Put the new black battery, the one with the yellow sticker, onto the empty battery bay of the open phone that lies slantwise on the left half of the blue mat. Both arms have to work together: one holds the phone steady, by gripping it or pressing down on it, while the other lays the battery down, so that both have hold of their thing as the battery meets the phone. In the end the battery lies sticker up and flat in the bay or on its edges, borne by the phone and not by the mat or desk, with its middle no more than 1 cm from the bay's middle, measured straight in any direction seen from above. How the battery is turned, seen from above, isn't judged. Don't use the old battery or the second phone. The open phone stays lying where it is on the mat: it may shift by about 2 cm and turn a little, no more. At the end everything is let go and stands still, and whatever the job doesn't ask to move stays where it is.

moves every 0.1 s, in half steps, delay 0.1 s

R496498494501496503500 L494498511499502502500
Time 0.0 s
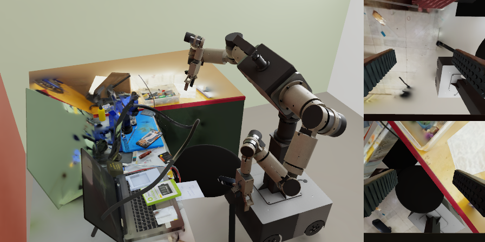C535 R508779748473596492542519589076e521734808 L566803529502600502465499594076e612766522

R491498490503492503500 L488496521499506504500
R491498488503492503500 L487496523499506504500
R491498488501494503500 L488496521499506504500e499486485
R491498490503492503500e494484498 L488496521501506504500e499484478
R491498490503492503500e492480497 L489496517499506504500
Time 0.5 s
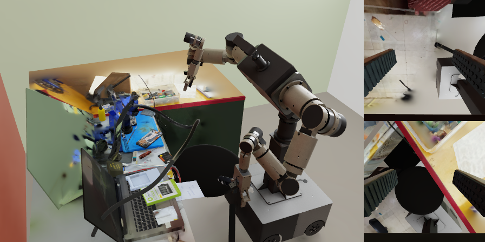C535 R506779745471595492536519591076e519734805 L563803534499600501470498595076e611765522

R489498490503492503500 L486496520499506504500
R491498488503492503500 L485496524499506504500
R491496488502492505500 L487496525499506504500
R490496488502492505500 L487496523499506504500e492488493
R490498488503492503500 L487496523499506504500e493488491
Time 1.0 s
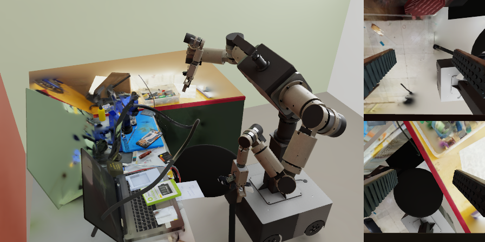C535 R503778742468594492527517595076e517731803 L560802541495600500476499597076e608764524

R493500491501494503500 L490496516499506502500
R493498491501494503500 L489498517501506503500
R491498488503492503500 L488496521499506504500
R491498488503492503500 L487496523499506504500
R491498488503492503500 L487496525501506504500
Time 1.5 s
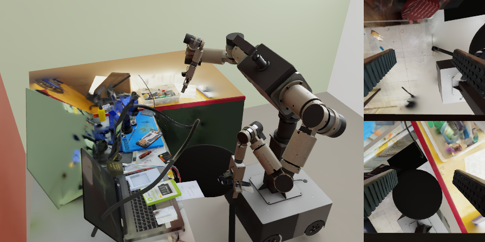C535 R501777738466594492520516597076e515730800 L556801547492600500482499598076e605762525

R490498488503492503500 L487496523499506504500
R490496488503492503500 L485496522499506504500
R491496488502492505500 L485496524499506504500
R493498491503494503500 L491496518499506502500
R493500491503494503500 L491496518501506503500
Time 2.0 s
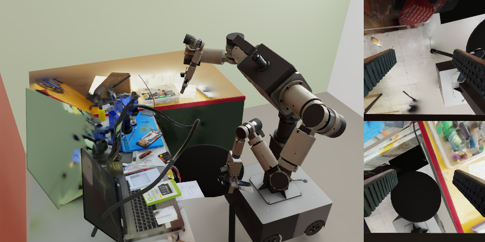C535 R498776735463593492512514598076e514729797 L553800553489599500487499599076e602762528

R491498488503492503500 L487496523499506504500
R491498488503492503500 L487496523499506504500
R490498488501492504500 L487496523501506504500
R490498488503492503500 L487496523499506504500e490508526
R491498490503492503500 L487496523499506504500e489510530
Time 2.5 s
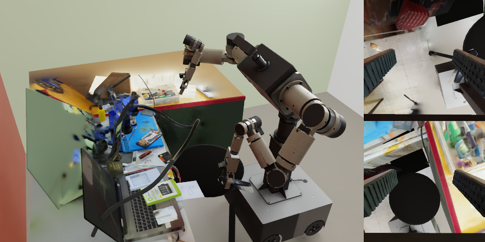C535 R495776732460591491504511599076e512729795 L549798559485599500493499600076e600762531

R491498488503492503500 L486496527501506504500
R493498491503494503500 L491498520499506504500
R493498491501494503500 L491498518499506504500
R491498488503492503500 L489496524501506504500
R492498486503492503500 L487494523500508506500e496512528
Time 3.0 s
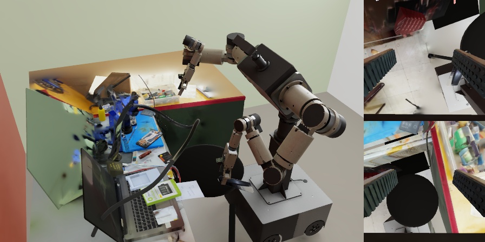C535 R493775729458590490497509600076e511728793 L547798565482598500498500600076e597763536

R492498486503492503500 L487494523500508506500e497514533
R491498488502492505500 L490496528502506505500
R491500488502492505500 L488496526502508505500
R491500488503490503500 L487496523501508504500
R495498492501494503500 L493498514e500514530
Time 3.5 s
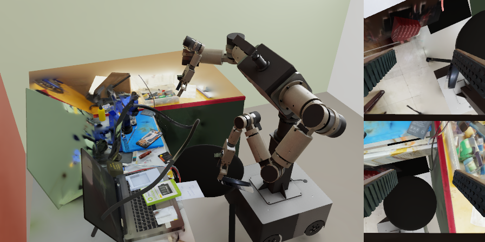C535 R491775726455589490489506599076e510727790 L543796571476597502505499600076e596765541

R495500492501496503500 L492498516501504504500e502518535
R494500487503492503500 L490496528502508507500
R492500486503492503500 L490496526502508507500
R492500486503492503500 L489496524502508507500
R494500487503490503500e497508486 L489496524502508507500e503514533
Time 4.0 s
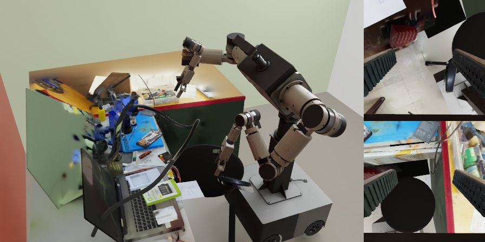C535 R489775722453588488481503598076e509727788 L540795578470595505512499599076e596767547

R492498486503492503500e497510486 L489496524502506507500e502516541
R493500485503492503500 L490496526502506505500
R497500490501494503500 L494498517
R497500486499496502500 L493498514501506504500
R491502478499492502500 L490496522500508506500e505512534
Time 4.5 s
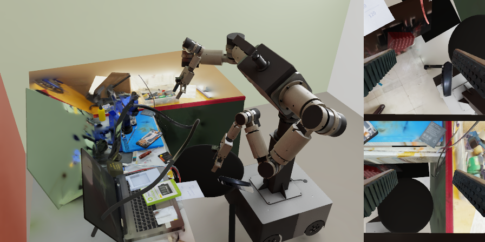C535 R487775718452587486473500596076e509728785 L537794584466594508518498598076e596769553

R492502476499492502500 L492496523501506504500e505514544
R492502476499492502500 L492496527502506505500
R493502474499490502500 L489496524502506507500
R492502476499492502500 L490496522502508507500
R492502476499492502500 L492496523501508504500e505508527
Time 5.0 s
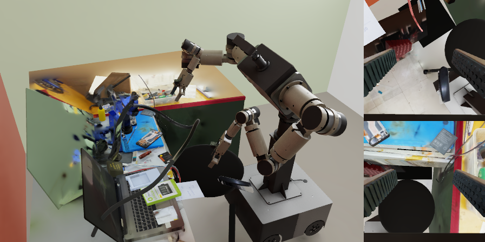C535 R485775711451585481465501594076e508728783 L534793590461591511524499597076e597771559

R494502481500494500500 L493498519501504504500e505508534
R495504479500494500500 L492496523502504505500
R494504475499492502500 L492496523502506507500
R496506475499492502500 L490496522502506507500
R496506475499492502500 L492498523501506504500e506506524
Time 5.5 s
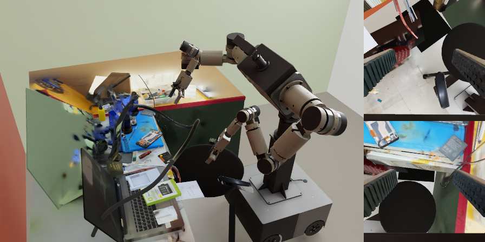C535 R483776705452585478459501591076e507728780 L532792595456589514529499596076e598772563

R494504475499492502500 L492496523502506507500e509508529
R494504475499492502500 L491496524504506508500
R496506475499492502500 L491498524502506507500
R497504478498494499500 L493498519501504504500
R497504478498494499500 L493496519502502505500
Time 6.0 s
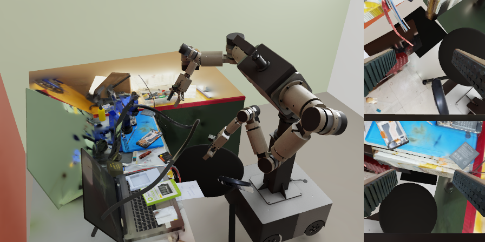C535 R482777697452584473451501587076e507729777 L529791602451585518535500594076e600774567

R496504475499492502500 L490496522504502508500e512510519
R496506475499492502500e496490492 L492498521504504508500e513510522
R496506475499492502500e496488492 L494498523504504508500
R494504476499494502500 L492496523504502508500
R494504475499492502500 L492496523504502508500
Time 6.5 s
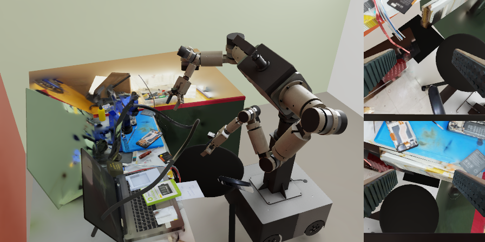C535 R481778690453583468445501584076e507729775 L527789608446581522537499593076e602776570

R496504475499492502500 L492498523504502508500
R497504480500494500500 L493498519502502505500
R497506478500494500500 L496498518502504505500
R496506475499492502500 L492496521504504508500
R494504475499492502500 L492498523504502508500e514510514
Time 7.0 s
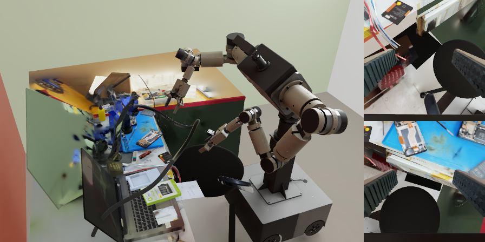C535 R480779683455582464439501579076e506729772 L524788614441576527540499592076e604778571

R494504475499492502500 L494498523504502508500e514510514
R496506475499492502500 L494498523504502508500
R496506475499492502500 L492498521504502508500
R496504475499492502500e497490490 L492498521504504508500
R497504478500494500500e496488492 L495498519502504505500
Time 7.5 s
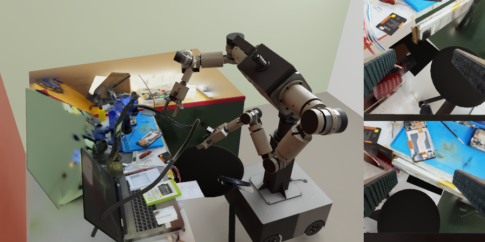C535 R479780676456580460433501574076e506730769 L522787620436570531542499591076e607780573

R496504482500494500500 L496498518502502505500
R496504482499494502500 L494498517502502505500
R497504484 L495500513501502504500e512506515
R497504484500496500500 L495498513502502505500e513506516
R497502486500494500500 L497498514
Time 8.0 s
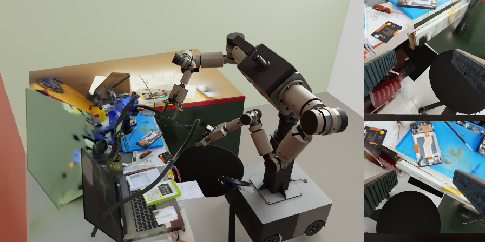C535 R478781670458580457429500571076e506729767 L520786625433566534544500590076e610781575

R498502489 L497500509501500503500
R500502489499498502500 L497498509502500505500
R499502491497496501500 L498500510
R499504491 L499500508501502503500
R498502493500498500500e497490497 L497498508
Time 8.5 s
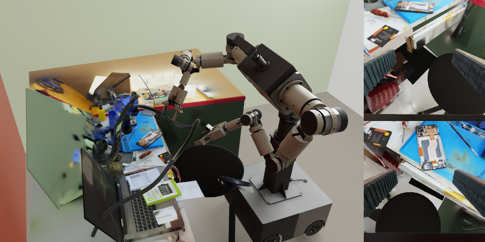C535 R478782667459579455426500568076e506729765 L519786628431563535545499589076e611782576

R498502493e499488497 L497500508
R496500494500498500500 L498498506501500503500e509504512
R498500493 L498498506e511506510
R499502496499498502500 L500502506501502503500
R499502496 L499500504
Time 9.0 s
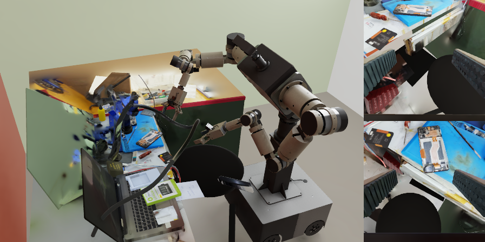C535 R477782665460579454425501566076e506728764 L519785629430561536546500589076e612783577

R499502497 L499500502
R499500497 L499500504
R499500496500498500500 L499500504
R499502496 L499498504501500503500
R499502496 L498498506
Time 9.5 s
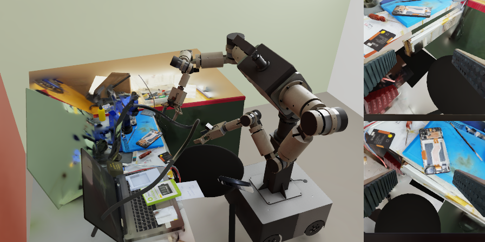C535 R477782664460579453424500565076e506728764 L518785630429560537546500589076e613783577

R499502496 L499500504
R498500495500498500500 L499500504
R498500495 L499500504501502503500
L499498504
R499502497500498500500 L499500502e506502513
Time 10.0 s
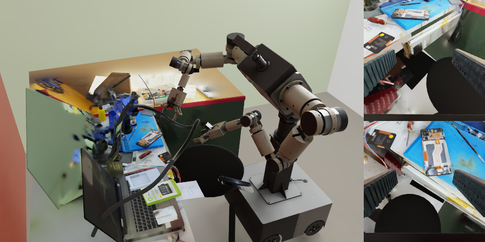C535 R477782663460579453424500565076e506728763 L518785631429559538547500588076e613783577

Le506502513
Re497490501
Re497490501
hold
hold
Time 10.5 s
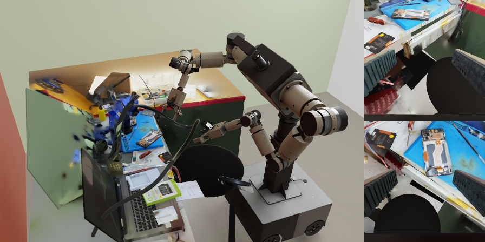C535 R477783662461579452423500564076e505727763 L518785632429559538547500588076e614783579

hold
hold
hold
hold
hold
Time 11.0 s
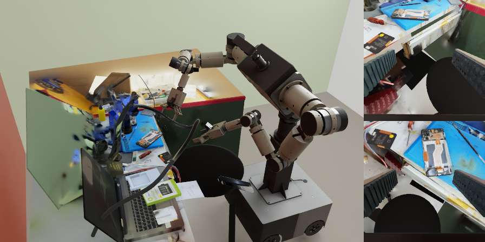C535 R477783662461579452423500564076e506727763 L518785632429559538547500588076e614783579

R490506498499498502500
R480512497499494502500
R479514499500494500500
R481512499500496500500
R481512499499496502500
R484510498499496502500
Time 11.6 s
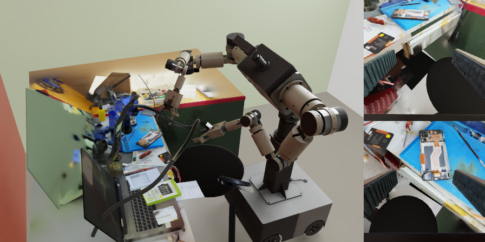C535 R472785662462578450420500560076e506729764 L518785632429559538547500588076e614783579

R487508500500496500500
R487508500
R488508498500496500500
R490508498
R491506501499498502500e498492506
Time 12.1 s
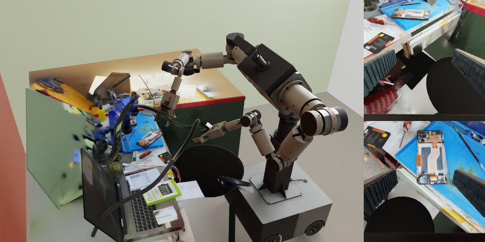C535 R468788661464578448418500557076e506731765 L518785632429559538547500588076e614783579

R492506499e498490506
R489506500500498500500
R492504499
R494504500500498500500
R496504499
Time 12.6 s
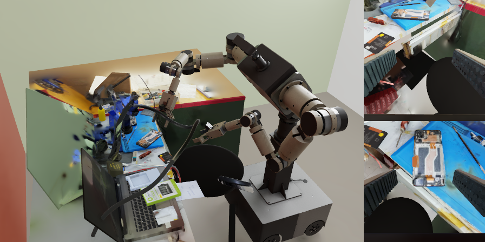C535 R466789661464577447417500556076e506730765 L518785632429559538547500588076e614783579

R496504501
R496502501500498500500
R496502499
R494502498
R496502499499498502500e499490504
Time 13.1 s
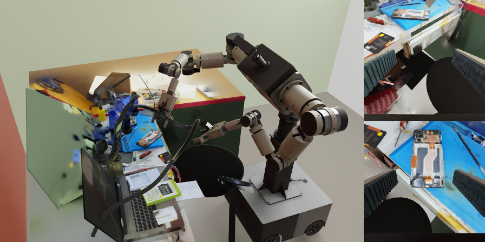C535 R464790661465577447416500555076e506730765 L518785632429559538547500588076e614783579

R496502501e498488506
R495504502
R496504501
R496502499500498500500
R496502499
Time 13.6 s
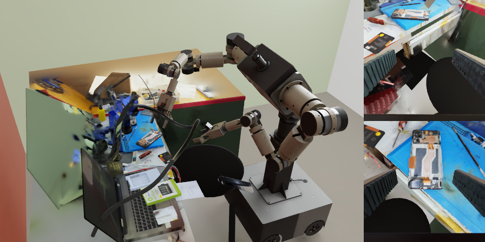C535 R463791661465577446416499554076e506729766 L518785632429559538547500588076e614783579

R496502501
R496502499
hold
hold
hold
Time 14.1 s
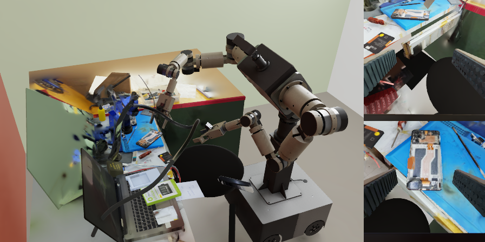C535 R463791660465577446416499554076e506730765 L518785632429559538547500588076e614783579

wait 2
R500502500500498500460
R500504500500498500460
R499506502498500499460
R500506500498500499460
R500502500500500500466
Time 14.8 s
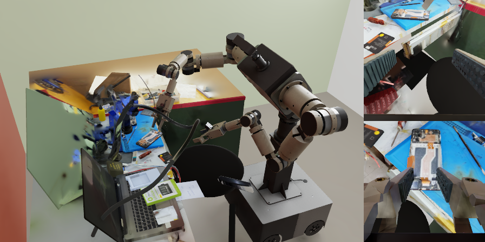C535 R463792661466576445415500553028e506731766 L518785632429559538547500588076e614783579

R500502500500498500478
R500504500
R500506500e498490499
R500506500e498488499
R499504502
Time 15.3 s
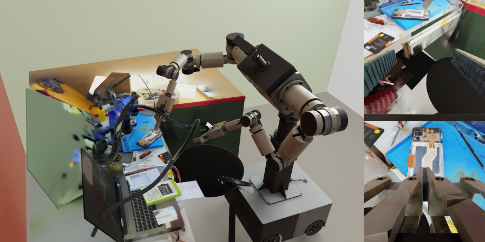C535 R463793660466576445415500552000e506730766 L518785632429559538547500588076e614783579

R500502500
R500504500
R500506500
R500506500
hold
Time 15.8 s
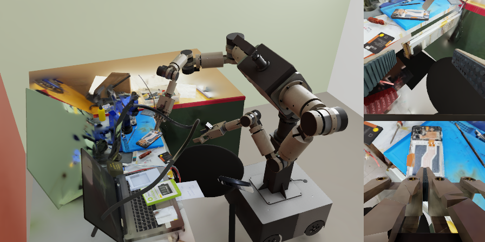C535 R463794660466576445415500552000e506730766 L518785632429559538547500588076e614783579

R500502500
R500504500
R500506500
R500506500
R500504500e497488501
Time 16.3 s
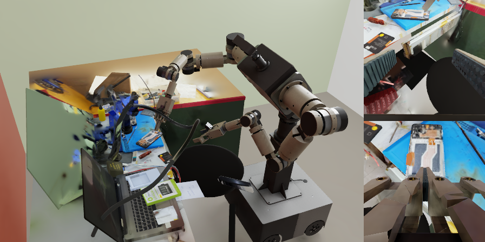C535 R463795660466576445415500552000e506730766 L518785632429559538547500588076e614783579

R499504502e497488501
R497504503
R500504500
R500504500
hold
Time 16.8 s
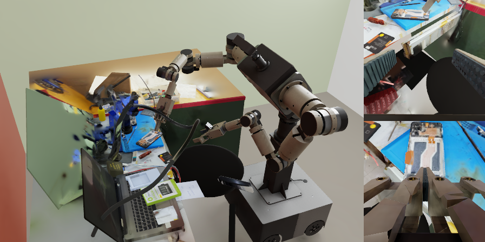C535 R462796661466576445415500552000e506729766 L518785632429559538547500588076e614783579

R500504500
R500504500
R500504500
R500506500
R500506500
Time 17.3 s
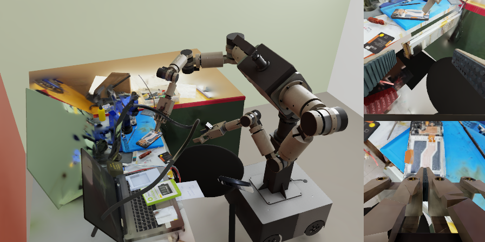C535 R462797661466576445415500552000e506729766 L518785632429559538547500588076e614783579

hold
R500504500e498490499
R500504500e498490499
R500500500
hold
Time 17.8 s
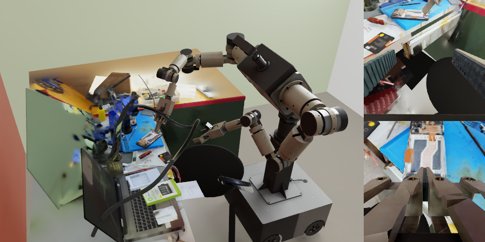C535 R462797660466576445415500552000e506729766 L518785632429559538547500588076e614783579

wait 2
R499502502
R499502502
R501502496
R503502492
R505502491
R505502491
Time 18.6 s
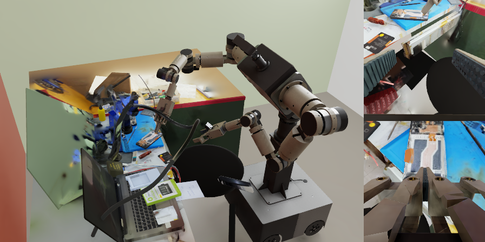C535 R463797659466576445415500552000e506728765 L518785632429559538547500588076e614783579

R502502494
hold
R502490501
R502478501
R504458495
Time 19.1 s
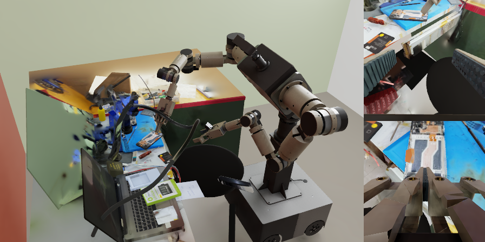C535 R463796658466576445415500552000e506727764 L518785632429559538547500588076e614783579

R510444491
R507466494
R501492498
hold
hold
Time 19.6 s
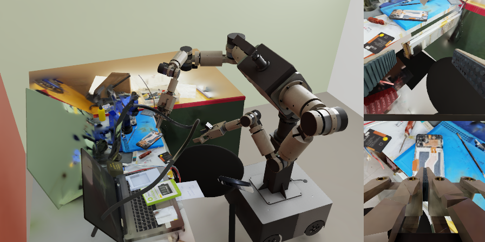C535 R465788657466576445415500552000e505723763 L518785632429559538547500588076e614783579

R504500489497496501540
R510500478495494502540
R512500474497494503540
R509500482497494501540
R509500482497494501535
R509500476497494501523
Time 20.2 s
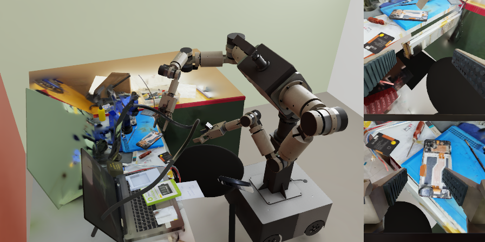C535 R467788653468574441412500548053e505725762 L518785632429559538547500588076e614783579

R512500474497492501509
R511500476495492502500
R509502476495492502500
R512502474497492501500
R511500476497494501500
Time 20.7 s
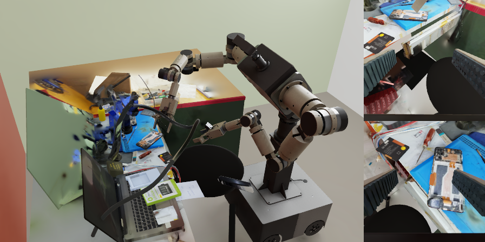C535 R470788645471571436409500541075e506727759 L518785632429559538547500588076e614783579

R510500478497494503500
R511500476497494503500
R511500476495492502500
R512500474495492502500
R510502474497494501500
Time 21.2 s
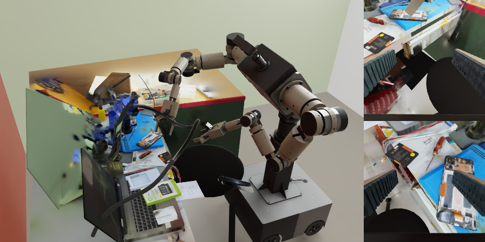C535 R472788639474568432406499535075e506730756 L518785632429559538547500588076e614783579

R512502474497492501500
R510500478497494501500
R510500478495494502500
R512500474495492502500
R511502476497492501500
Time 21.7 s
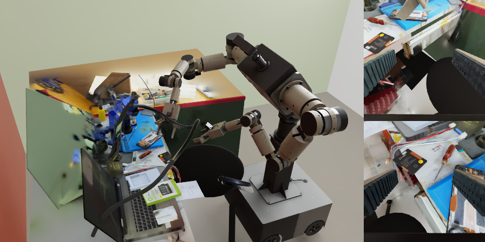C535 R476788632477565427404499529075e508733752 L518785632429559538547500588076e614783579

R511500476497492503500
R512500474495494502500e504500484
R512500474496494501500e504500484
R508502479499494502500
R506504477497494501500
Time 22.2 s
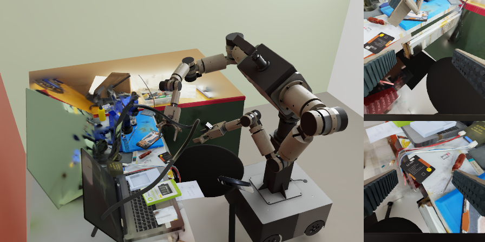C535 R478788625481562424403498522075e509735748 L518785632429559538547500588076e614783579

R507508475497494501500
R507510475497494501500
R507508475497494501500
R507508475497496501500
R506508477497496501500
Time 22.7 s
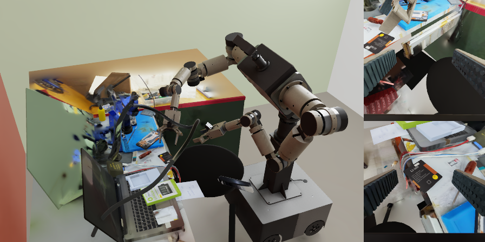C535 R480790618485560421401497517075e512739742 L518785632429559538547500588076e614783579

R507508481497496501500
R504504489e500498494
R501506492e501494492
R496512492
R498514489
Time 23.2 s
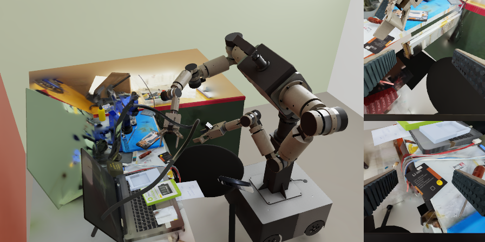C535 R481792614486559420401496515075e514741738 L518785632429559538547500588076e614783579

R500512489
R501508492
R498508493
R498508493
R500506494
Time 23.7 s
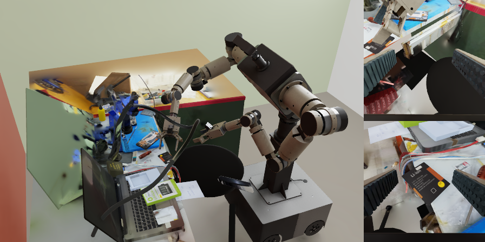C535 R480795612486559420401496515075e516743735 L518785632429559538547500588076e614783579

R500506494e500494494
R500506494e500494494
R499508497
R499506496
R499504496
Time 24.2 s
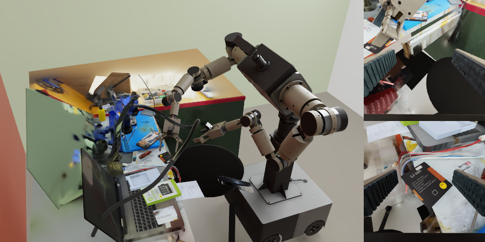C535 R480797610486559420401496515075e517743733 L518785632429559538547500588076e614783579

R499502496
R499502497
R501504498
R501504496
R499504496
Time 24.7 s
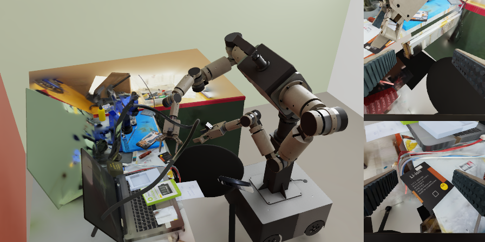C535 R480798609486559420401496515075e518744731 L518785632429559538547500588076e614783579

R499504497e497492497
R501502498e496490499
R498504499
R499504496
R499504496
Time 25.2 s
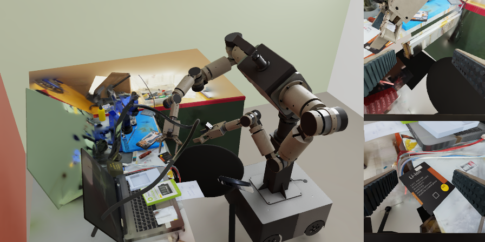C535 R480798608486559420401496515075e519743730 L518785632429559538547500588076e614783579

hold
hold
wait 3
R500502500
R501504498
R501504498
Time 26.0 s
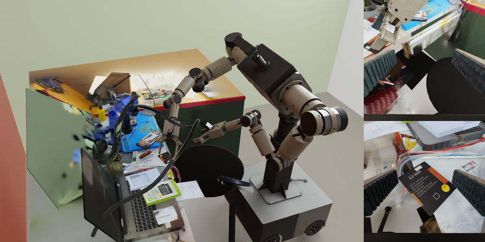C535 R480799608486559420401496515075e520744729 L518785632429559538547500588076e614783579

R501504498
R501504498
R501504498
R501506498
R501504498
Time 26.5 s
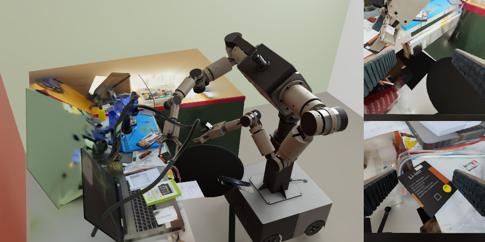C535 R480800607486559420401496515075e520745728 L518785632429559538547500588076e614783579

R501504498500498500500
R499504497
R499504497
R501504498e496494501
R500504500e495492502
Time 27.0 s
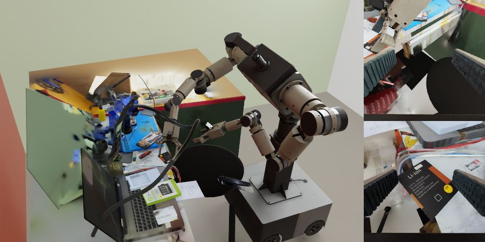C535 R480801607487558420401496514075e522746726 L518785632429559538547500588076e614783579

R499506502
R500504500
hold
R500504500
hold
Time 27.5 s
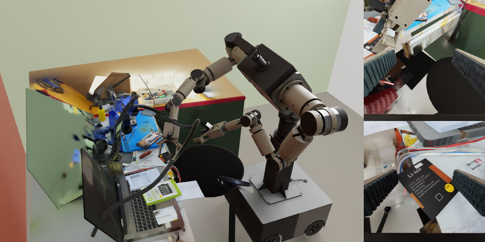C535 R480802607486559420401496514075e522745726 L518785632429559538547500588076e614783579

R500502500
R500504500
R500500500
R500500500
hold
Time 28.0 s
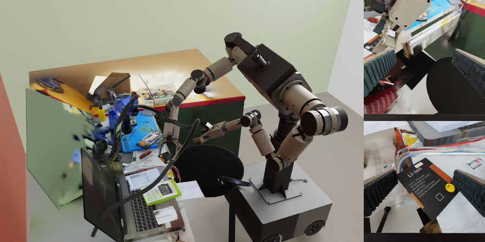C535 R480802607486559420401496514076e522745726 L518785632429559538547500588076e614783579

hold
hold
R500500500500504500500
R497500501500510500500
R497502501500514500500
R496502501500518500500
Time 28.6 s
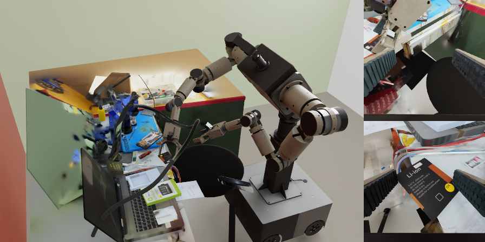C535 R480802607483558421402496518076e521744727 L518785632429559538547500588076e614783579

R495500502500520500500
R497502503502520501500
R495502502502520501500
R495500502501518503500
R496500505501518503500
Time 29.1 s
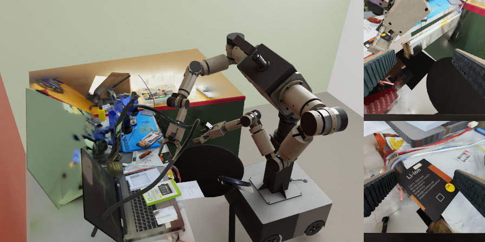C535 R478802607468558425407497537076e517730724 L518785632429559538547500588076e614783579

R494502504502520501500
R492502504504520501500
R494500504501520503500
R497500503501520503500
R497500503502518501500e557492455
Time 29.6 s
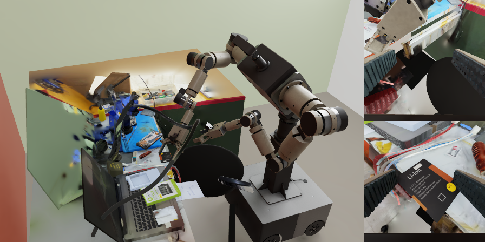C535 R477802607454558433417497555077e531711704 L518785632429559538547500588076e614783579

R497500501502518501500e541500470
R496500501502520501500
R497500501499522502500
R499500502500526506500
R497500503500534506500e495554507
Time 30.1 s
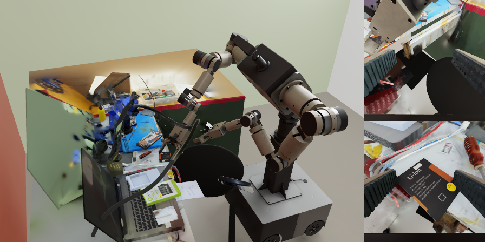C535 R475802608446560441425497566077e540710697 L518785632429559538547500588076e614783579

R497508508497546503500e497578508
R500500500500500500500
R500500500500500500500
R511506498
hold
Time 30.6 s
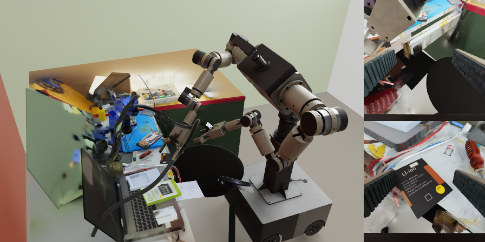C535 R476801607447561441423495564077e540709698 L518785632429559538547500588076e614783579

hold
hold
R501490498
R501480498
R501488498498486499500
R503500497496472501500
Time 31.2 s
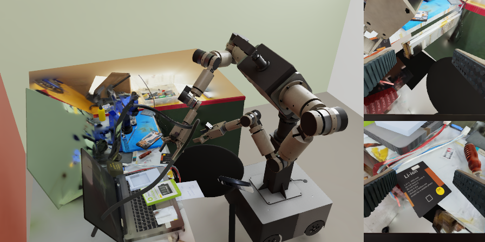C535 R477799607447561441423495564077e540707698 L518785632429559538547500588076e614783579

R503504499492472497500
R500502500492472497500
R500502500492472497500
R500504500492472497500
R499506504493474495500
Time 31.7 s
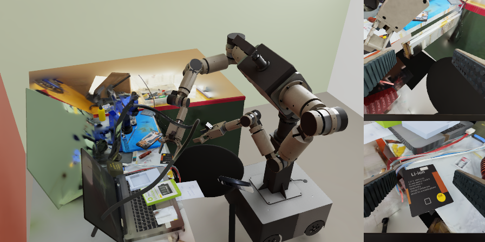C535 R479799605469557424407497536077e518729723 L518785632429559538547500588076e614783579

R501508503493470495500e535598515
R504506499492468497500e545566482
R507504498492468497500e562536440
R503502497494484498500
R506498496
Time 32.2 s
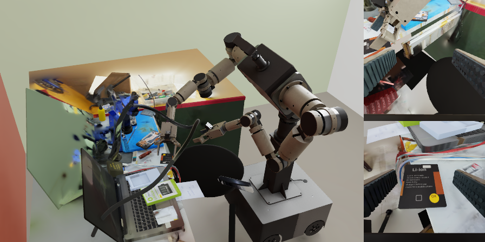C535 R479800606492553416400499510077e527749722 L518785632429559538547500588076e614783579

R500500500e493498508
hold
hold
hold
hold
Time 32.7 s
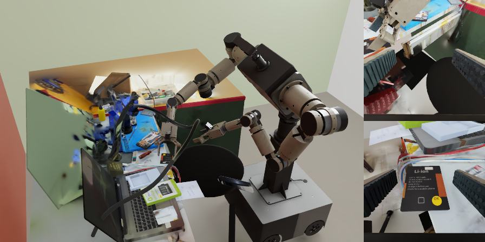C535 R479800605492553415400500509077e528749721 L518785632429559538547500588076e614783579

hold
hold
hold
hold
R500502500
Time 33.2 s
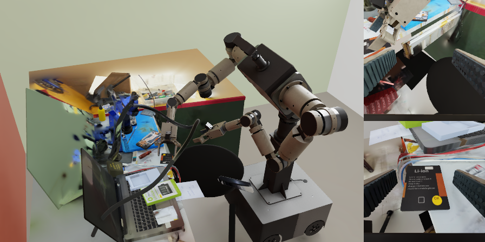C535 R479800605492553415400500509077e528749721 L518785632429559538547500588076e614783579

R500504500
R502504501
R502504501
hold
R500504500
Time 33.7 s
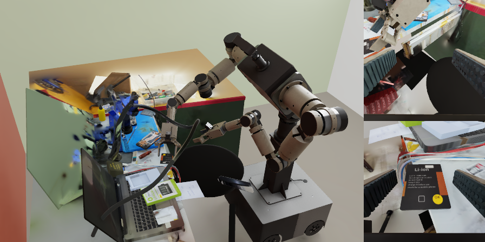C535 R479801606492553415400500509077e528749721 L518785632429559538547500588076e614783579

R500506500
R500506500
R500504500
R500504500e493498506
Re490498509
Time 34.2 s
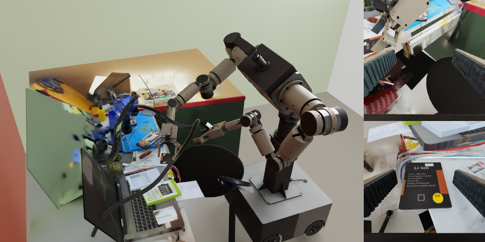C535 R479802605492552415400500509077e530750719 L518785632429559538547500588076e614783579

R499506504
R500504500
hold
R500504500
R500506500e488496510
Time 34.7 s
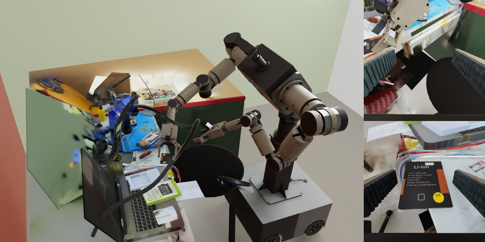C535 R479802606492553415400500509077e530750719 L518785632429559538547500588076e614783579

R500506500e485494512
R499506504
R499506502
R500500500
hold
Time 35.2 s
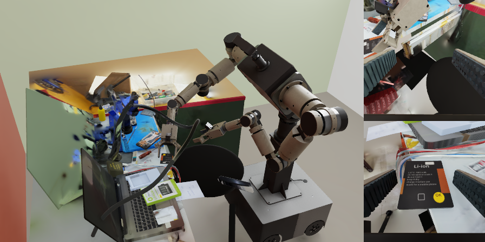C535 R479803605492552415400499509077e529749720 L518785632429559538547500588076e614783579

hold
hold
hold
R500500500500500500495
R500496500500500500495
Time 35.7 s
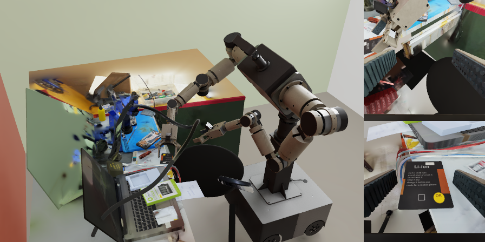C535 R479803605492553415400499509076e528749720 L518785632429559538547500588076e614783579

R500498500500500500491e483494517
R500500500500500500491e484494513
R499502504500500500491
R499500502500500500491
R500500500500500500491
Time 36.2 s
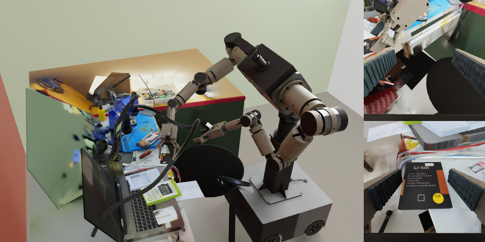C535 R479802606492552415400499509065e526748722 L518785632429559538547500588076e614783579

R500500500500500500491
R502502501500500500491
R504502501500500500491
R502500501500500500495e499502502
R500500500500500500495
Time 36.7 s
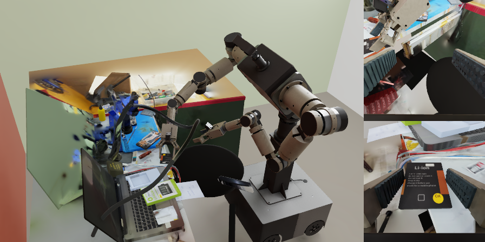C535 R479802606492552415400499509061e525748723 L518785632429559538547500588076e614783579

R500500500500500500495
R502502501500500500505
hold
hold
hold
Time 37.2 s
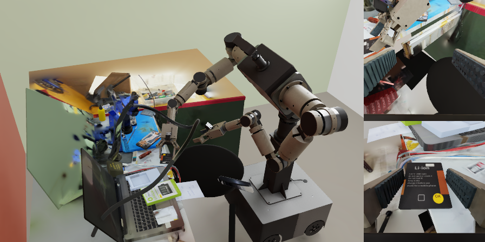C535 R479802606492552415400499509061e525748723 L518785632429559538547500588076e614783579

hold
R499490502 L500500500500500500460
R498478506 L500500500500500500460
R498476506 L500500500500500500460
R497478508 L500500500500500500460
R497476509 L500500500500500500467
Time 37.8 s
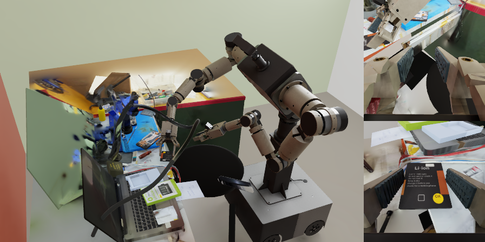C535 R479798606492552415400499509061e521745727 L518785632429559538547500588033e614783579

R494476511 L500500500500500500482
R494476511
R496474511
R497484508
R491494512500498500500 L494500504
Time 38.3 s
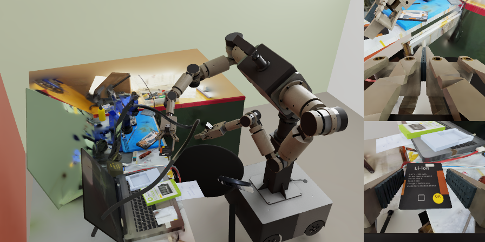C535 R478791609492552415400499509061e515739733 L518785632429559538547500588000e614783579

R489496519 L486502508501500503500
R487496523502496501500e488486515 L483502506
R487496523e489484513 L485502505501500503500
R485496524500498500500 L485500507
R490498516 L490502503
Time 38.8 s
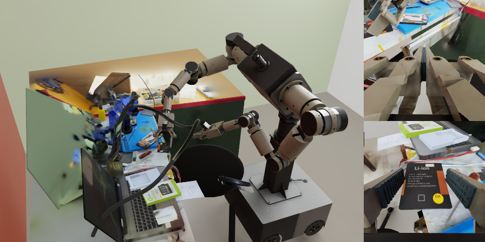C535 R475790614494553415400499506061e513737737 L514785634427557539547500588000e613783579

R491500512500498500500 L485500505501502503500
R490500516 L477502511502502505500
R489500519500498500500 L476502508503500503500
R489500519 L476502508503502503500
R487500519502498501500 L475502510
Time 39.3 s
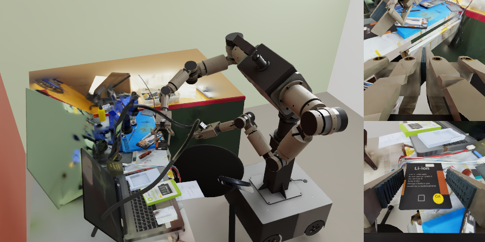C535 R473789619496552415400499504061e512737739 L509786636426554541548500588000e612782579

R489500517 L475502510501500503500
R490500516500498500500 L479500510502500505500
R490498516 L479502510e488494487
R489500517500498500500 L477502511501502503500e482492485
R489500519 L476500508502502505500
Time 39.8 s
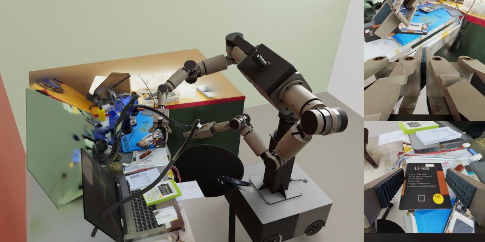C535 R470789624498553415400499502061e511737741 L502786639425551542549500587000e609780578

R489500519500498500500 L476502508
R489500517 L475502510501502503500
R489500517500498500500e495490502 L475500510502502505500
R490500516500496500500e496490501 L478502509
R489502517 L479502510501502503500
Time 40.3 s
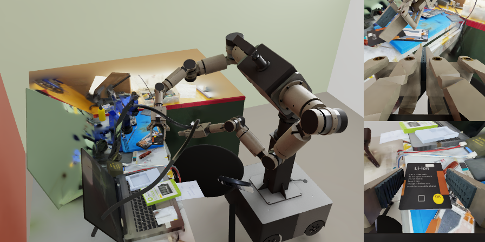C535 R467789628500553415400499499061e511737743 L495787642424547544550500586000e606779578

R489500519502498501500 L477500511502502505500e483490487
R489498519 L475502510e483490489
R487500517500498500500 L476502508501502503500
R489500517 L475500510502502505500
R489500517502498501500 L475502510
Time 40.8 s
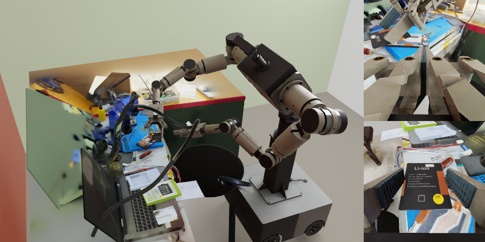C535 R464788633502553415400499497061e511737743 L489787645423543547552500586000e602776577

R489500517 L479502510501500503500
R490502516500498500500 L479504510
R489502517500496500500 L477508511501500503500
R489504517 L477506511
R489504517499498502500 L479508511502502501500e481484499
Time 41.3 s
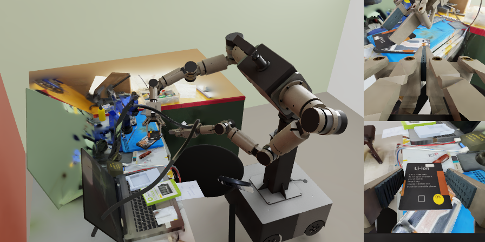C535 R461788638504553415400499495061e512738740 L483788647422541547552500585000e600773580

R489502517500496500500 L479506511e482482498
R489502517 L478506509
R487504517 L479504510501500503500
R492504510 L489502507
R495508507 L492506505
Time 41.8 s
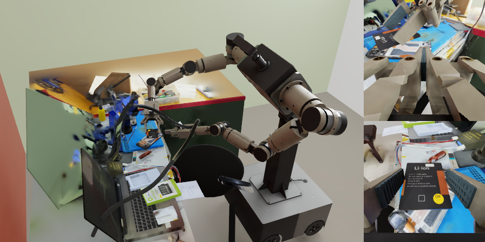C535 R459788642505553415400499493061e510736740 L477790651422539549553500585000e596769581

R495512507e495486492 L489508507
R495514507e497488490 L489506507e487486500
R495512507 L489506507e486486497
R496510505 L490506505
R496510505 L492504505
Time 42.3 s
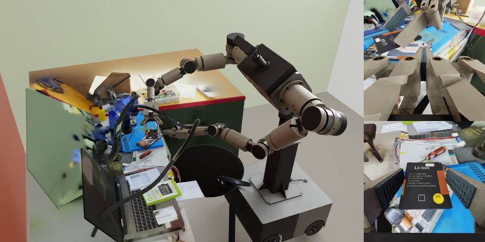C535 R458791643505553416400499493061e510734739 L474792652422539549553500585000e593766582

R498510506 L492504505
R499508504 L492504504
R497506503 L493504502
R497506503 L494502504
R497506503 L494502504
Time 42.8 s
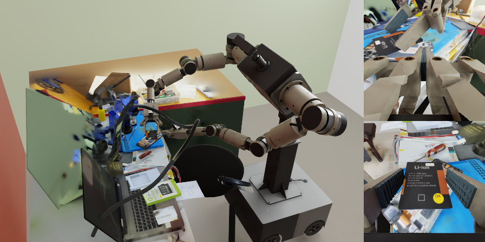C535 R457793644505553416400499493061e510734738 L472793653422539549553500585000e592763584

R497506503 L495502502
R499506504 L497502501
R499506504 L497502503
R497504503 L495502502
R497504503 L496502501
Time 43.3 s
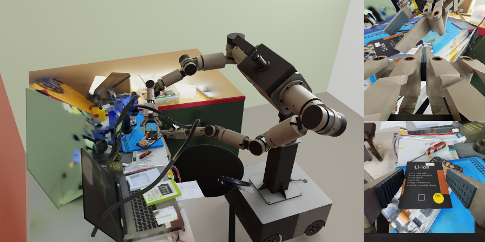C535 R457794645505553416400499493061e510735736 L471794654422539549553500585000e590761583

R497504503 L497502501
R497504503 L497502503
R497504501 L497502503
R497504501 L497500501
R497504503 L497500503
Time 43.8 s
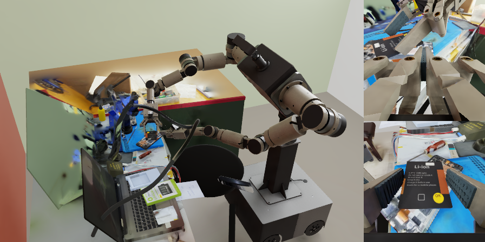C535 R457794645505553416400499493061e510735735 L470795655422539548553500585000e588759583

R497504503 L495502502
R497504503 L496502501
R497504503
hold
hold
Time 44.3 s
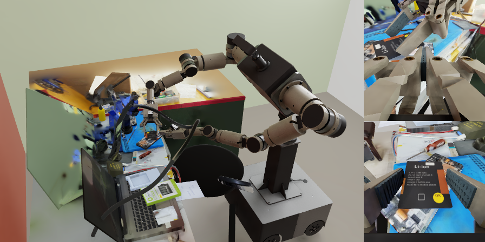C535 R457795646505553416400499494061e511736734 L469795655422539548553500585000e587757582

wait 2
L499502502
L499504502
L498504499
L498506499
L500506500
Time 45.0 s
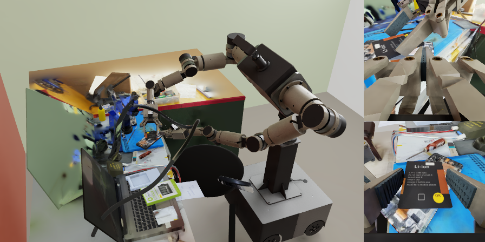C535 R457795646505554416400499494061e511736734 L469796655422539548553500585000e586756582

L500504500
L500504500
L499504502
L499504502
L500504500
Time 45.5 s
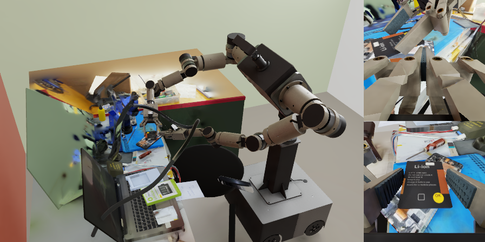C535 R457795646505554416400499494061e511736734 L469796655422539548553500585000e585755582

L500504500
L502506501
L502506501
L500506500
L500500500
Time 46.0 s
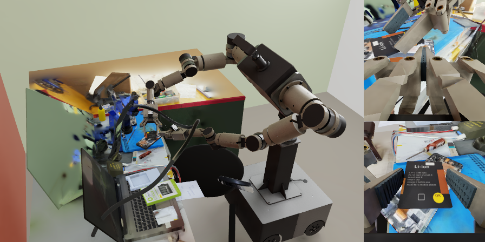C535 R457795646505554416400499494061e511736734 L469797655422539549553500585000e585755582

hold
hold
hold
L500504500
hold
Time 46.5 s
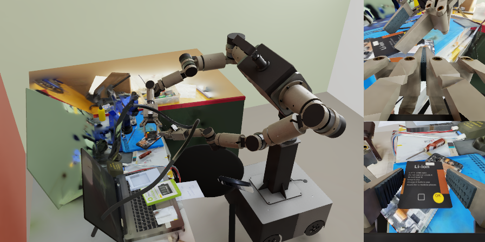C535 R457795646505554416400499494061e511736734 L469797655422539549553500585000e585755582

hold
hold
hold
hold
R500502500
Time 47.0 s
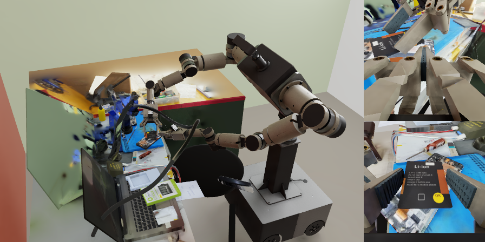C535 R457795646505554416400499494061e511736734 L469797655422539549553500585000e585754582

R500504500500498500500
R500506500
R499506502502498501500
R499504502
R500504500
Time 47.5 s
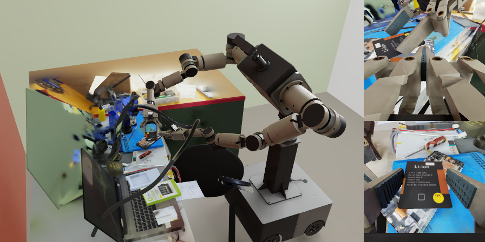C535 R457796646505554416400498493061e511736734 L469797655422539549553500585000e585754582

R500506500500498500500
R500504500
R500504500
R500504500
R498504499
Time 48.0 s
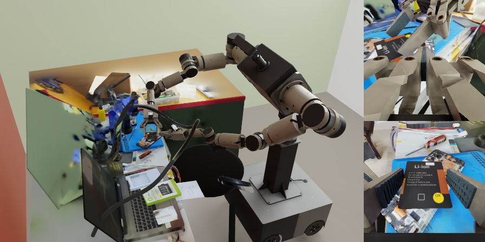C535 R457797646504554416400497493061e511737734 L469797655422539549553500585000e585754582

R498504499
R500504500
R500504500
R498504499
R498504499
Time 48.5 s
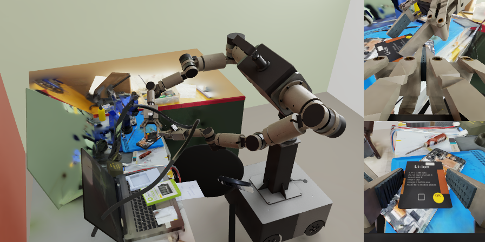C535 R457798646504555416400497493061e511737734 L469797655422539549553500585000e585754582

R501504498
R501504498
R498504499
R498506499
R500500500500500500500
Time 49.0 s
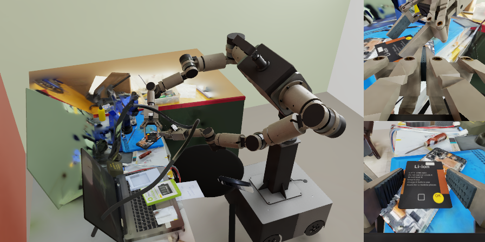C535 R457799646504554416400497493061e512738733 L469797655422539549553500585000e585754582

hold
hold
hold
R500502500
R500504500
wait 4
R500500500500500500515
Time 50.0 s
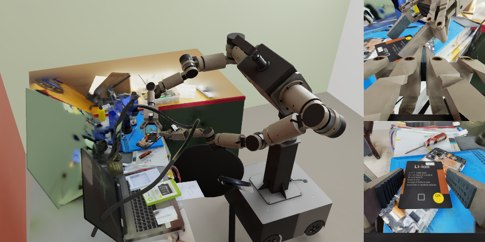C535 R457799646504554416400497494061e512738733 L469797655422539549553500585000e585754582

R500500500500500500515
R500500500500500500512
R502498501500500500509
R503498499500500500509
R503500499500500500509
R502500501500500500508
R502500501501500498508
R501488503501500498508
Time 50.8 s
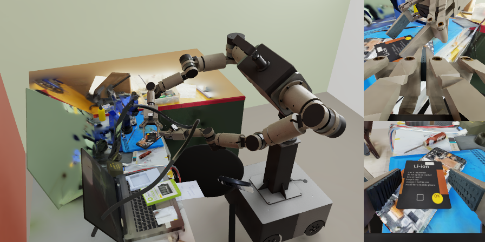C535 R456799646503555416400496494067e511738734 L469797656422539549553500585000e585754582

R502476505498500499508
R501474504498502499508
R500478511500502500508 L504498495
R501478520499502502507e486382480 L509492493
R501482522e484360475 L513490494
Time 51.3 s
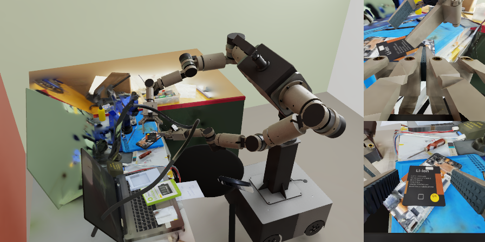C535 R456794649506554416400498492073e510735735 L470797655422539548552499585000e584755580

R507470522e491396490 L513490494
R502472518 L511490493
R499484515 L514488492e515528488
R497488514 L519488490495496496500e520532492
R498488518 L527490495498500495500
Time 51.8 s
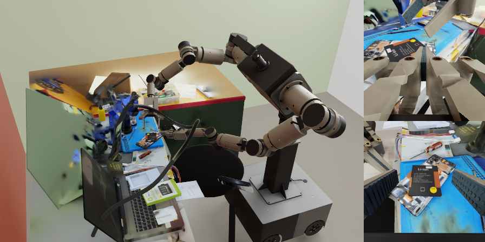C535 R457790653504554416400497493074e508716733 L471794653421538549553501585000e585756574

R498486518 L524488494499500497500
R498486518 L521486489
R498486518 L521486490499500497500
R498486516 L519488490
R499488515 L516486491501498498500
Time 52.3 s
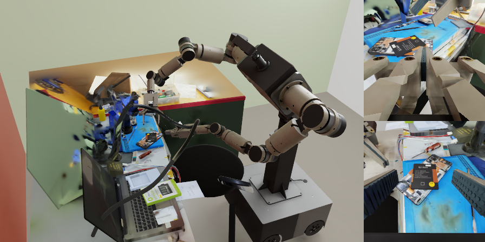C535 R456786658504554416400497493074e507711735 L478791650422542547552501586000e588762569

R498492510 L510492495e514516509
R499494508 L510494497499500497500e516518514
R498492510 L512492496
R498492510 L510490495
R498492510 L510492495
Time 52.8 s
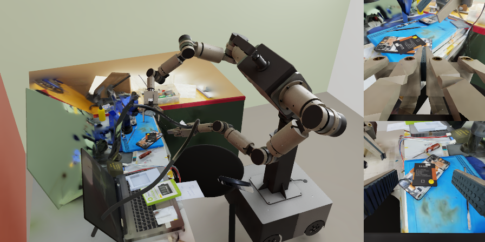C535 R456784662504554416400497493074e507707737 L481788648423544546551500586000e591765569

R498492510 L510492495498500499500e518520520
R499494508 L508494495e521522529
R500494506 L509494499
R498494506 L507494498501500498500
R498496506e497492514 L505494498e514512524
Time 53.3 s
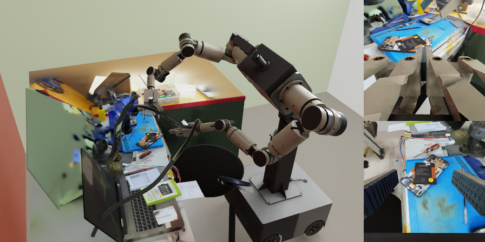C535 R456782664504554416400497493074e507705738 L484786646423545545551500586000e594769572

R500496506e498492512 L505494498e519516530
R499494504 L506496500
R499496504 L505496498500498500500
R499496504 L503496497
R499496502 L503496499
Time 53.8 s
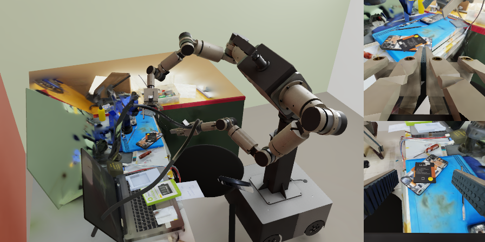C535 R456781665504554416400497493074e506704740 L485785645423546544550500587000e597771575

R499498502 L503496499e506504517
R499498504 L504496499498500499500e508504520
R499498504 L504496499
R499496504 L503496499
R501496503
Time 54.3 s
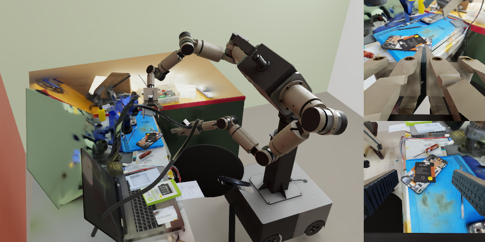C535 R456781666504554416400497493074e506703740 L486785644423546544550501587000e598772577

R499498502 L503498499
R499498504 L504496499
R499498504 L503496499501500498500
R499496502 L503496499
L503496499e505502508
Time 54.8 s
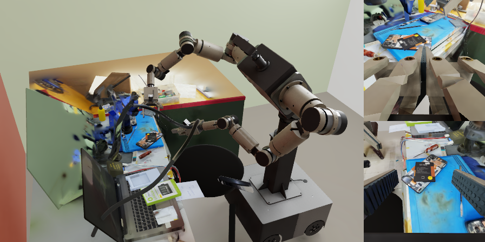C535 R456780667504554416400497493074e506703741 L487784644424547544550500587000e598772576

Le505502510
hold
hold
hold
hold
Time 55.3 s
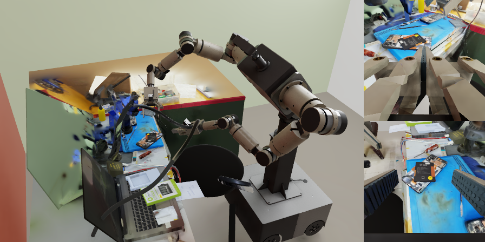C535 R456780667504554416400497493074e506702741 L487784644424547544550500587000e599773577

hold
hold
hold
hold
hold
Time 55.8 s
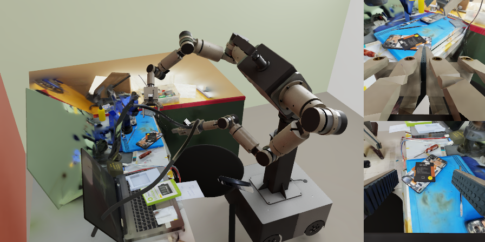C535 R456780667504554416400497493074e506702741 L487784644423547544550500587000e599772577

hold
hold
hold
hold
hold
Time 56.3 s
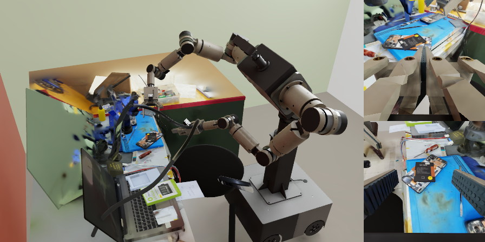C535 R456780667504554416400497493074e506702741 L487784644423547544550500587000e599772577

done
